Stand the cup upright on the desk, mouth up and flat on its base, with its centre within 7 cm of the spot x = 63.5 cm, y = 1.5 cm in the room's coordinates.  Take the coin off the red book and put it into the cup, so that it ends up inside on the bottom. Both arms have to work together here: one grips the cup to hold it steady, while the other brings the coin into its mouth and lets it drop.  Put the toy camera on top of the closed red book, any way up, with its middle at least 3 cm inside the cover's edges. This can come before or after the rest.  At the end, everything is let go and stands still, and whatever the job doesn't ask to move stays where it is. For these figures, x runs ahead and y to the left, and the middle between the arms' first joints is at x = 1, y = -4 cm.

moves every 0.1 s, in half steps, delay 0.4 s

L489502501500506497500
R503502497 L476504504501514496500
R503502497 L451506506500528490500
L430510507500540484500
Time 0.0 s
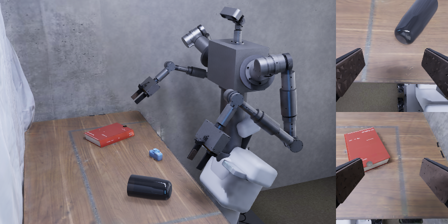C520 R444675801426563475467499595078e584651849 L523673591446582481464498593078e632667624

L408512507500550482500
L398516507501556477500
L411522507500548482500
L430524507500536487500
L456532506501522493500
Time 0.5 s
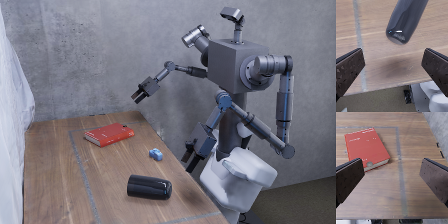C520 R444675800426562475467499594078e584651849 L513677593453588494488500599078e618667611

L476532504500512497500
L491526505
L495516506
L498508506
L499502504
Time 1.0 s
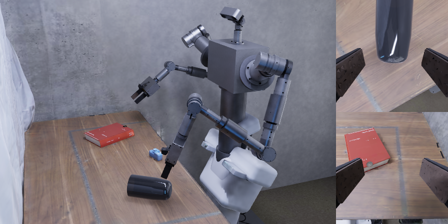C520 R444675800426562475467499594078e584651849 L495685593466594508522500598078e596663595

L498500506
L498500506
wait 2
L500508500
L500518500
L503532500500502500500
L503542500
L503538500
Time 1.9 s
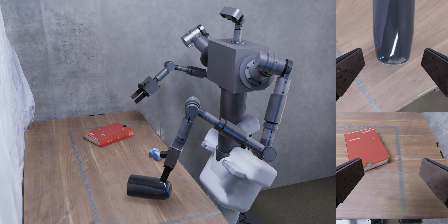C520 R444675800426562475467499594078e584651849 L495688593467594508523500597078e597663595

L503534500
L503524500
L502514501
L499506502
hold
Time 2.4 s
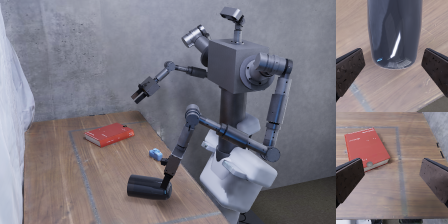C520 R444675800426562475467499594078e584651849 L495696593467594508524501597078e601664597

hold
hold
L500502500
L500504500
L500506500
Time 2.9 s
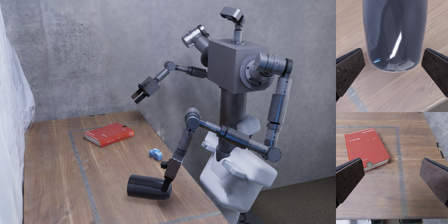C520 R444675800426562475467499594078e584651849 L495699593467594508524500597078e602665598

L500506500
L500504500
L500504500
L501504498
L501506498
L500506500
L500506500
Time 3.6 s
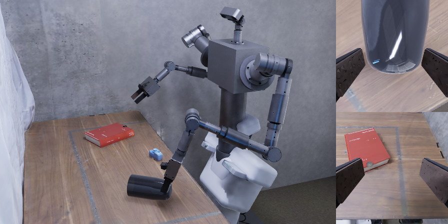C520 R444675800426562475467499594078e584651849 L495700593467594508524500597078e603665598

L500500500
L500500500
hold
hold
L500500500500500500460
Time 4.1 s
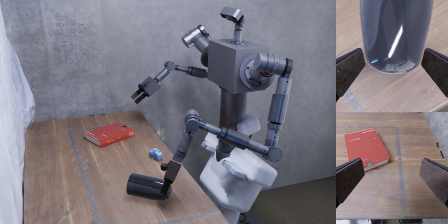C520 R444675800426562475467499594078e584651849 L495701592467594508524500597078e603665598

L500500500500500500460
L500500500500500500460
L500500500500500500460
L500500500500500500460
hold
hold
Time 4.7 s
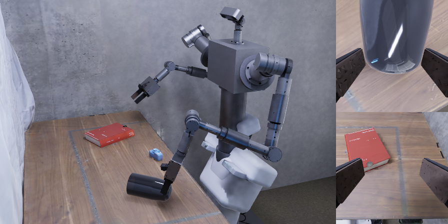C520 R444675800426562475467499594078e584651849 L495702592467594508524500597077e603665598

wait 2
L500496500
L500492500
L498486496500508500490
L498482493500518500490
L494484485498532499490
L492488478500542497490
L490492474500550497490
L488494474497556497490
L484498476497556497490
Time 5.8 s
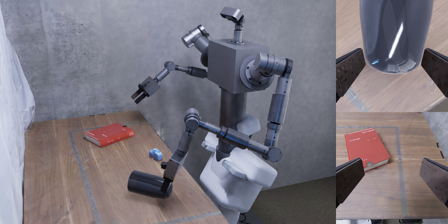C520 R444675800426562475467499594078e584651849 L496700593468594511531500595077e602664596

L482498478498554499490
L483500483498548499490
L483504486497544497490
L486508491498530499490
L489508494500518500490
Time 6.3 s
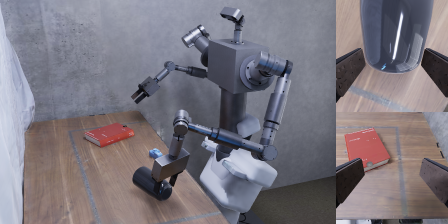C520 R444675800426562475467499594078e584651849 L493699587479595523573499568077e593656583

L495508496500510500490
L498504499
hold
hold
hold
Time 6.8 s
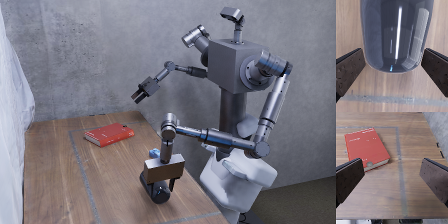C520 R444675800426562475467499594078e584651849 L490701584490595528592499538077e584650577

hold
L500500500500498500514
L500498500
L501486496
L502476494
L502458494
L502442494
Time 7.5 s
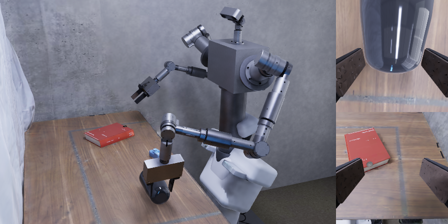C520 R444675800426562475467499594078e584651849 L489701584490595528592499538079e584650577

L500452497
L498466499
L500482500
L500496500
hold
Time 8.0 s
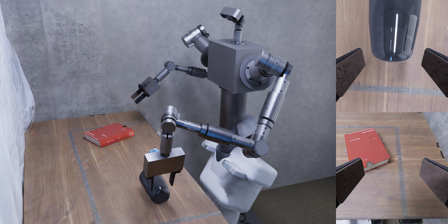C520 R444675800426562475467499594078e584651849 L490692582490596528592499538078e583648575

hold
R497504495504498495472 L498494506496500499500
R495508488506494489472 L494488511494500498500
R487512471511490480490 L480486530484502494500
R479516462516486474500 L470486548474502491500
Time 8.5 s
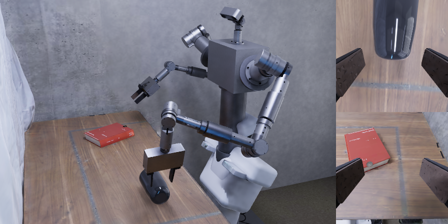C520 R444675800426562475467499594078e582652849 L490689582490596528592499538078e581647574

R470516449518480468500 L457488571463504485500
R471520445525478461500 L447492586453506482500
R468516442526478462500 L437490598450508482500
R468516442523478462500 L436492600448506481500
R469520443523478462500 L434490601447506482500
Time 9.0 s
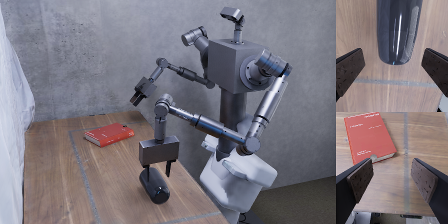C520 R442680794441578476458496591052e559662847 L486686589496599511592499539078e572644578

R469520443525476461500 L437492601449506484500
R476528454521480465500 L451504579459506487500
R479532459517484473500 L463516560469504490500
R488536474511490483500 L479530537483502496500
R491538485505496491500 L492536516493502499500
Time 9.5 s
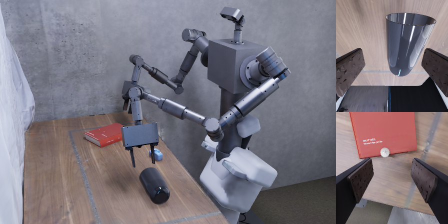C520 R435688780480597489439496579052e511666835 L470685613514592464594499535078e540635601

R497530495 L499530504
R498520499 L499520502
R500510500 L500510500
hold
hold
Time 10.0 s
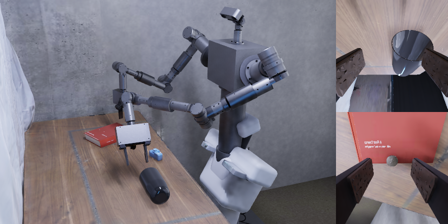C520 R431697773499600500431500572052e494661825 L464692625519582446595500532078e529629623

hold
R502508501500500500494 L503508497500500500460
R503516503500500500494 L504516495500500500460
R503526505 L507530488500500500479
R505534507 L511542480500502500495
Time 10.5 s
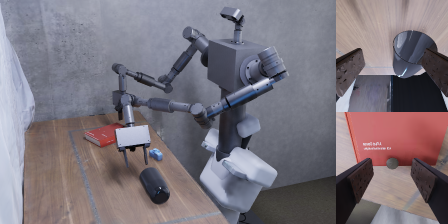C520 R431699772499600500431500572052e495662825 L463693624519582446594500533078e529630623

R503530505 L512546476
R502524501 L510546472
R500518500 L510538475
R500514500 L509530479
R500508500 L506520487
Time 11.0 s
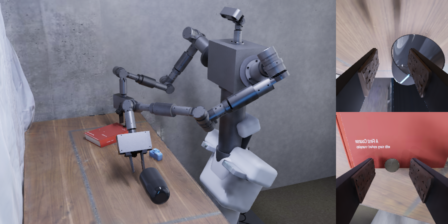C520 R432705773499600500431500572047e497663826 L465701621518582446595500532038e532633622

R500504500 L504512493
L501506496
hold
hold
hold
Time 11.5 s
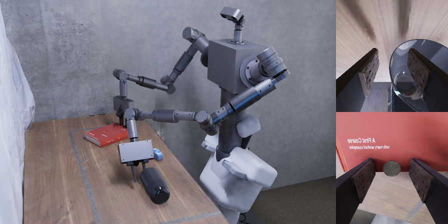C520 R432708774499600500431500572047e499663827 L467709617518582446595500531038e534636620

R498500499500500500460 L500500500500500500462
R500500500500500500460 L500500500500500500462
R503500500501498498472 L500500500500500500482
R500494500500500500479 L499500502500498500495
R500500500500500500479 L499500502500500500495
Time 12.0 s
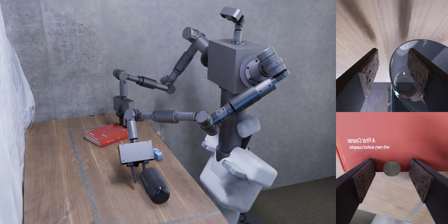C520 R431707774499600500431499572037e499663827 L467709617518582446595500531027e535636620

R500500500500500500479 L500500500500500500495
hold
hold
hold
R501494498 L497494503502500501495
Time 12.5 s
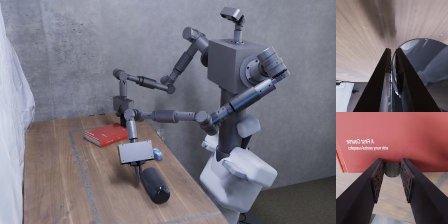C520 R431707774499600500430499572023e498663826 L467709616519582446595499531005e534636620

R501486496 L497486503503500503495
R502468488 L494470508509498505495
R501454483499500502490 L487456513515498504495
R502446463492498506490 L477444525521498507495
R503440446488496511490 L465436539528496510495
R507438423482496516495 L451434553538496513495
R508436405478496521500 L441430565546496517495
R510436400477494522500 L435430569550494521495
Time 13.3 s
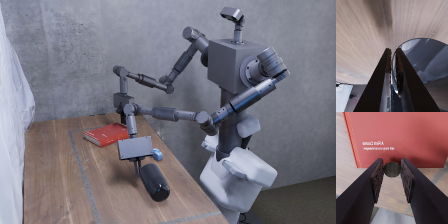C520 R432700770498600499430499571014e497663824 L465703619517587454595499533005e534635616

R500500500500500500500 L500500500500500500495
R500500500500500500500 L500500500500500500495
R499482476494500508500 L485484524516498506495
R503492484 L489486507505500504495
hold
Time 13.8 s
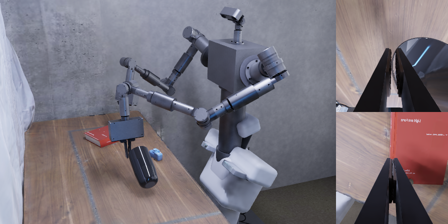C520 R434686751485597483427501569000e498663817 L453687631506599484593500537005e531630612

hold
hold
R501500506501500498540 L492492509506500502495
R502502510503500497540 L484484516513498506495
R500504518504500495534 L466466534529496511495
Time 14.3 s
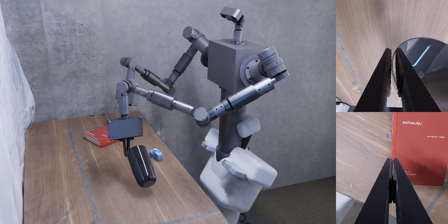C520 R434684749483597482427500568000e498663817 L451685632504599487593501537005e531629611

R500506528508502494511 L451452550543496517495
R500510541510502490500 L442446558552494522495
R502512548512502489500 L436446564559492526495
R501514552512502489500 L440458560561494527495
R501518552512502489500 L444470555561494527495
R500524547512504489500 L452488549555492525495
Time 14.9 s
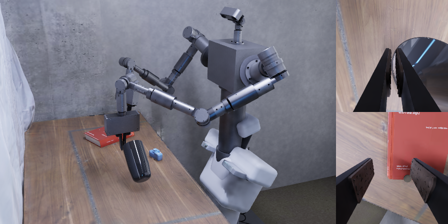C520 R434686753486598485428500569050e497663818 L446680640497600508592499539005e531629610

R501528540510502490500 L457502542549492522495
R500528526507500495500 L472518531536494517495
R499528517504502498500 L482526519524496512495
R501524508 L492526509512498505495
R502520501 L500522503
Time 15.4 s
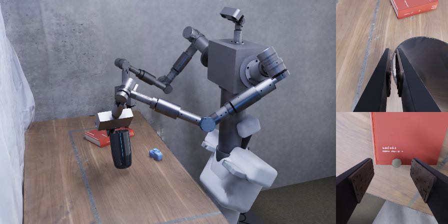C520 R435691767497600497430500571050e494662822 L427669657469573561589500545005e538638608

R500514500 L500512503
R500508500 L499506502
hold
hold
hold
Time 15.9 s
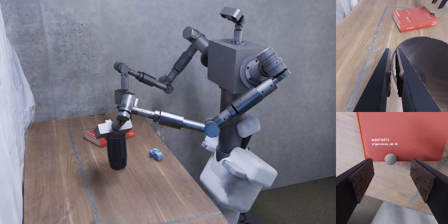C520 R435697771499600500431500572050e496662824 L424674660462560570588499548005e542644611

hold
R500508500500498500495
R501516498500498500495
R503528497
R503538497
R503532500
R503524500
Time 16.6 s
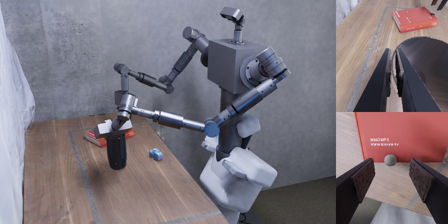C520 R435699771499600500430499572047e497663824 L424674660462560571588499547005e542644611

R501516498
R500512500
R500508500
R500506500
hold
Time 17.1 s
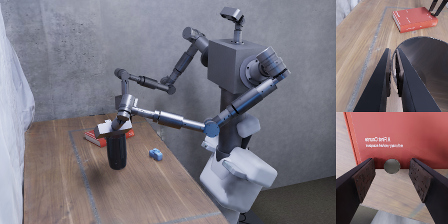C520 R435706771499600500430500571046e499664825 L424674660462560571588499547005e542644611

hold
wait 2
R500500500500500500460
R500500500500500500460
R503500500500500500474
R500496500500500500479
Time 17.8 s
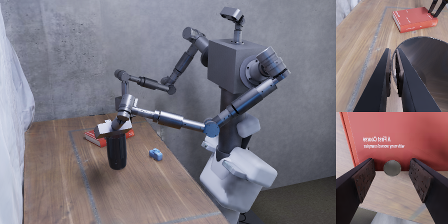C520 R435708771499600500430500571046e500664825 L424674660462560571588499547005e542644611

R500500500500500500479
R500500500500500500479
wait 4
R500496500
R500490497
R497488487
R496488476
R496492476
R497494482
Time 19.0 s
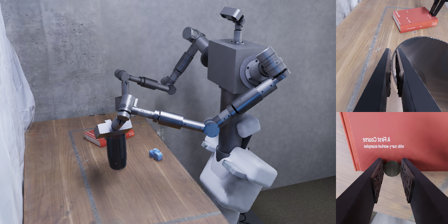C520 R435707771499600500430500571023e500664825 L424674660462560571588499547005e542644611

R499498492
hold
hold
hold
R498492499
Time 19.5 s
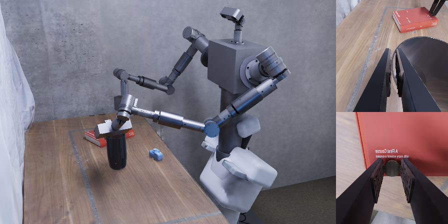C520 R434705766499600500430499571023e498663822 L424674660462560571588499547005e542644611

R500484497
R502468488
R500454482499500502490
R500442459492498506490
R504436439487498510490
R506434417482496516490
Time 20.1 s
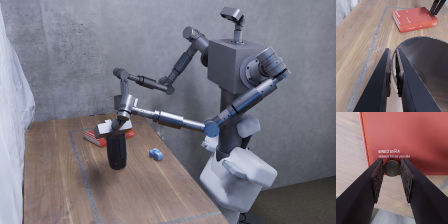C520 R435703765500600500430500571023e497663820 L424674660462560571588499547005e542644611

R506436401479494519490
R508436393478494521490
R509434388476494519490
R508440387478492518490
R508446387480494517490
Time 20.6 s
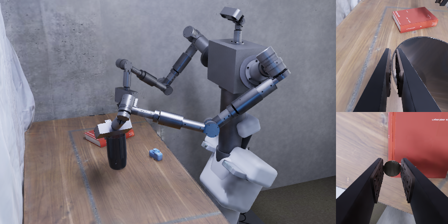C520 R435686750490599490429501570023e494661813 L424674660462560571588499547005e542644611

R509450383480494517490
R511454380480494517490
R510462381483496514490
R510468384486496514490
R511478387488496511490
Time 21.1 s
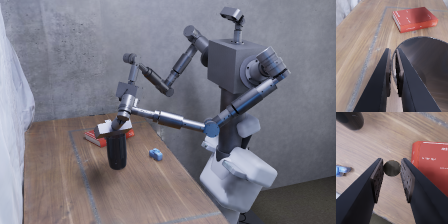C520 R437670720474591469425501566022e496660800 L424674660462560571588499547005e542644611

R511486390491496508490
R509494401492498506490
R509500411493498505490
R506500440
R505500465499498502490
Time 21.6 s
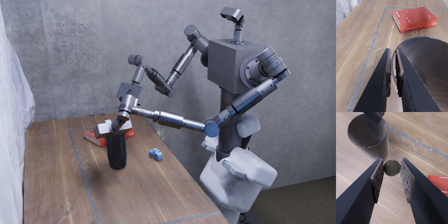C520 R439662691465583456422501563022e498657787 L424674660462560571588499547005e542644611

R501502486
hold
hold
hold
R495508493
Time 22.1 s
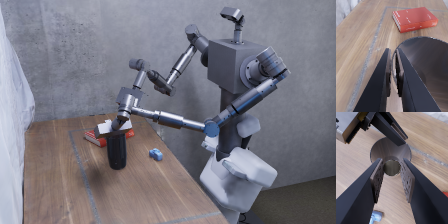C520 R441662671463579452421501561022e499653778 L424674660462560571588499547005e542644611

R492514488
R485524477
R478536467
R479540469
R482536475
R488536480
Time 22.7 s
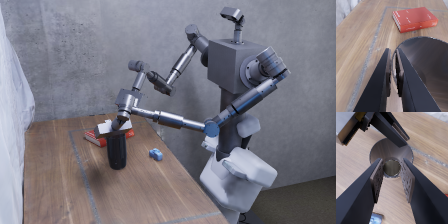C520 R440664669463579451421501562022e499652777 L424674660462560571588499547005e542644611

R491534485e514502493
R495524491e514502493
R497516495
R497508497
hold
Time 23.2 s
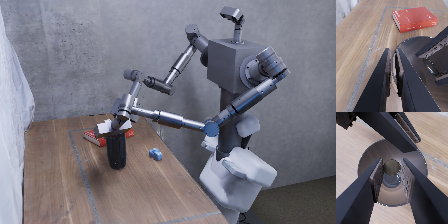C520 R435674662463579451421501561022e498651775 L424674660462560571588499547005e542644611

hold
hold
R500500500499500502514
R500500500499500502509
hold
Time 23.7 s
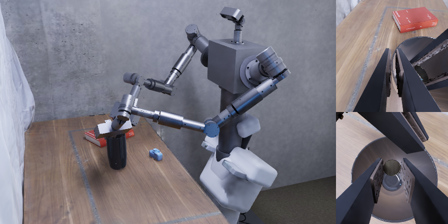C520 R434677661463579451421500561022e500651774 L424674660462560571588499547005e542644611

hold
hold
hold
hold
R503490505
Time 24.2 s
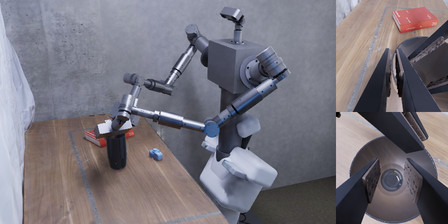C520 R434677661462579451421500562032e500651774 L424674660462560571588499547005e542644611

R510478510
R514464517
R518452522
R515458520
R510470516
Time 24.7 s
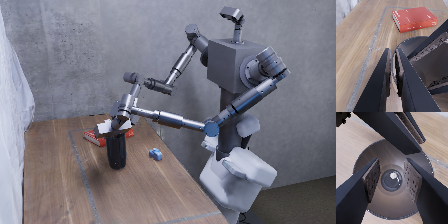C520 R434675661462578450421501561032e500651774 L424674660462560571588499547005e542644611

R506486508
hold
hold
hold
R508500509503498500540 L502500501500500500519
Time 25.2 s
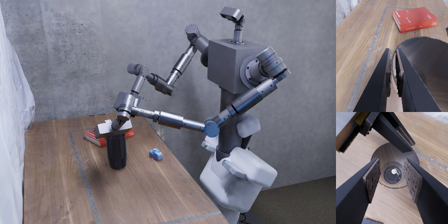C520 R439666665462578450421500561032e500652775 L424674660462560571588499547005e542644611

R516500518503494500540 L500500500500500500519
R533502532506484499527 L501494498500500500507
R549504548508476499507 L503488497
R560506553513464500500 L505476491
R569506555518452500500 L507464488
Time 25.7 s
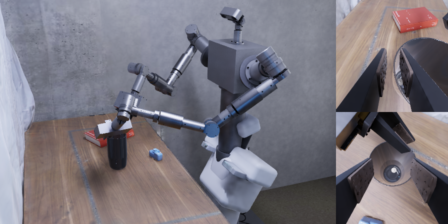C520 R440665667463579451420500560061e500652776 L424674660463560571588499547019e542644611

R571510546521442499500 L519458480
R569516536523436501500 L531456466
R565528528524436499500 L549470453
R562540523524438499500 L561480444
R562550520524436499500 L572488438
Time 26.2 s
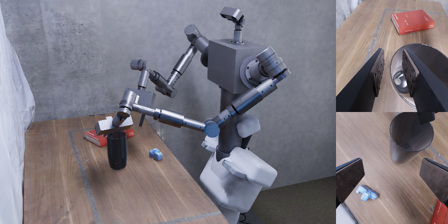C520 R455666679480585451404494529078e499656783 L426669660463560571588499547023e543644610

R561558517526434500500 L579492433
R552560512520444501500e501494483 L579496433
R544562510517454501500e510500485 L576494433
R531556507511472499500 L567494441
R516550506506486499500 L560496449
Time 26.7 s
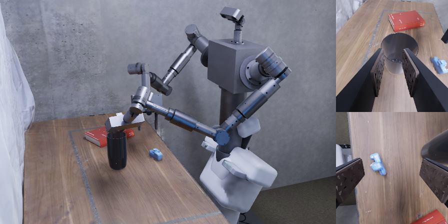C520 R473678686506595469406494465078e493653784 L441661646463560571588499547023e552649603

R506532502503492500500 L541498466
R503520500 L522498479
R500510500 L510500490
hold
hold
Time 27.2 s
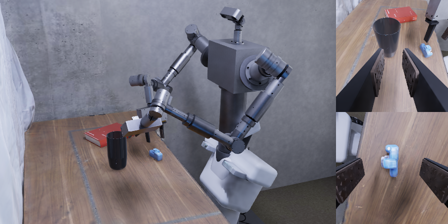C520 R481692689513598483422500438078e494653782 L459659631463560571588499547023e565654596

hold
R503512500500504500500
R506524499500506500500
R508548499500506500500
R508566499500508500500
R504564501
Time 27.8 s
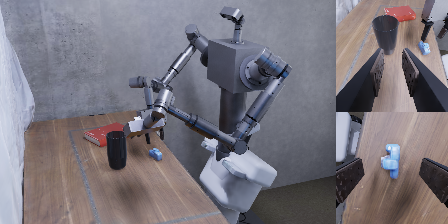C520 R482694689513598483422500438078e494654783 L461659629463560571588499547023e567655595

R502556501
R502536501
R502518501
R500508500
hold
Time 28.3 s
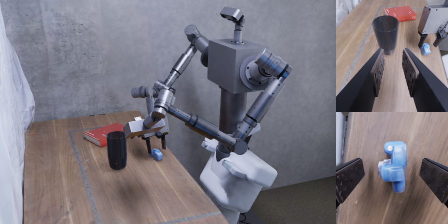C520 R483708688512598483419500442078e499657785 L461659629463560571588499547023e567655595

hold
hold
R500500500500500500460
R500500500500500500460
R500500500500500500460
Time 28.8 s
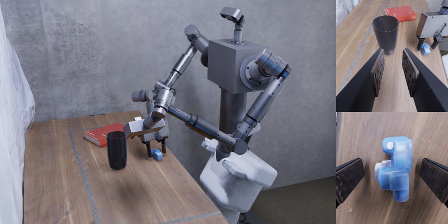C520 R483712689512598483419500442078e500658786 L461659629463560571588499547023e567655595

R500500500500500500460
R500500500500500500460
R500500500500500500460
hold
hold
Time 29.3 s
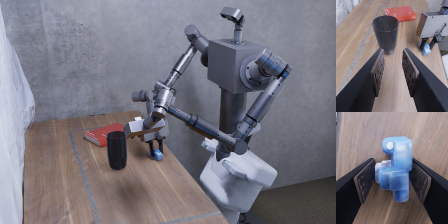C520 R483712689512598483419500442043e500658786 L461659629463560571588499547023e567655595

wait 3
R499492504
R496484507
R492466516
R488450527
R473446545
R463448560
R446458578
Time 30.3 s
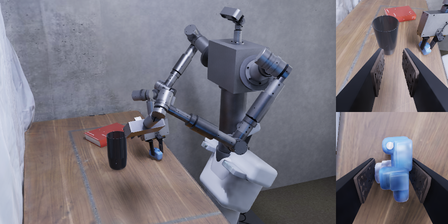C520 R483709689512598483419499441043e499658787 L461659629463560571588499547023e567655595

R433464590
R424472595
R418480596
R411490592
R406496586
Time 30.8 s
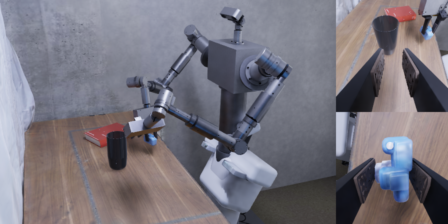C520 R473696705512598482419499441043e493658796 L461659629463560571588499547023e567655595

R402502580
R401504579
R401504579
R398504579
R401506579
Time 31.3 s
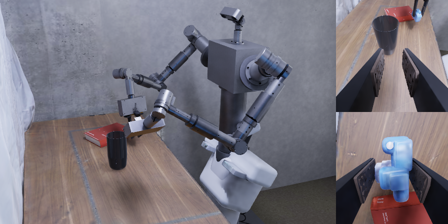C520 R450693729512598483419499441043e484655812 L461659629463560571588499547023e567655595

R405506574
R426516558
R446524543
R471530523
R489532507
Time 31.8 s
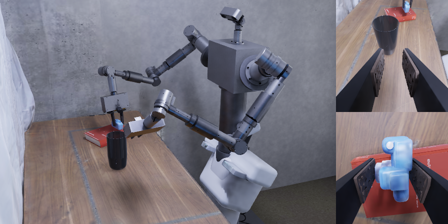C520 R424695751513598484419500441043e476649823 L461659629463560571588499547023e567655595

R499526502
R502518501
R500510500
R500506500
hold
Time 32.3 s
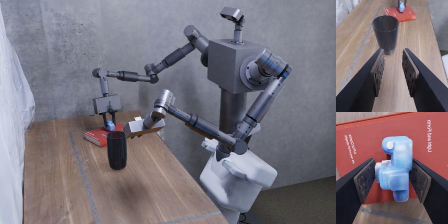C520 R413701758512598483419500442043e473646827 L461659629463560571588499547023e567655595

hold
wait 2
R500500500500500500527
R500500500500500500527
R500502500500500500518
hold
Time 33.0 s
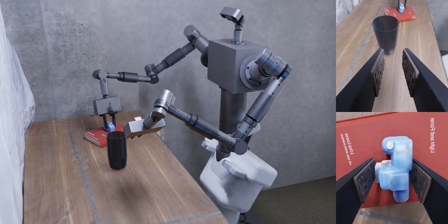C520 R413703758512598483419500442043e473647827 L461659629463560571588499547023e567655595

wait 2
R500494500
R500490500
R500470500
R499450502
R505438504
R511434506
R534440515
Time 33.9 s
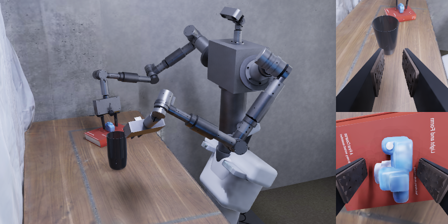C520 R414702758512598483419500441069e473647827 L461659629463560571588499547023e567655595

R556446520
R565454525
R565460528
R547472518
R529482511
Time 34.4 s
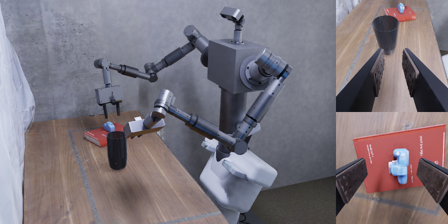C520 R419686760512598483419499441069e472645829 L461659629463560571588499547023e567655595

R515492507
R504498501
hold
hold
hold
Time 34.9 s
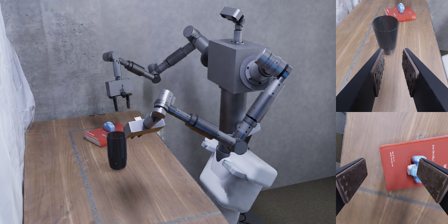C520 R432677764512598483419499441069e476648834 L461659629463560571588499547023e567655595

hold
hold
hold
hold
hold
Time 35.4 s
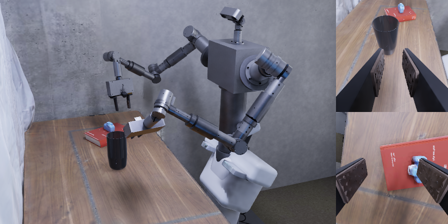C520 R432677765512598483419499441069e476648835 L461659629463560571588499547023e567655595

hold
hold
hold
hold
hold
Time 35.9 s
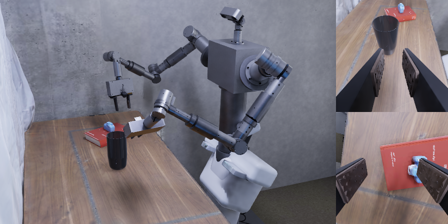C520 R432677765512598483419499441069e476648835 L461659629463560571588499547023e567655595

done
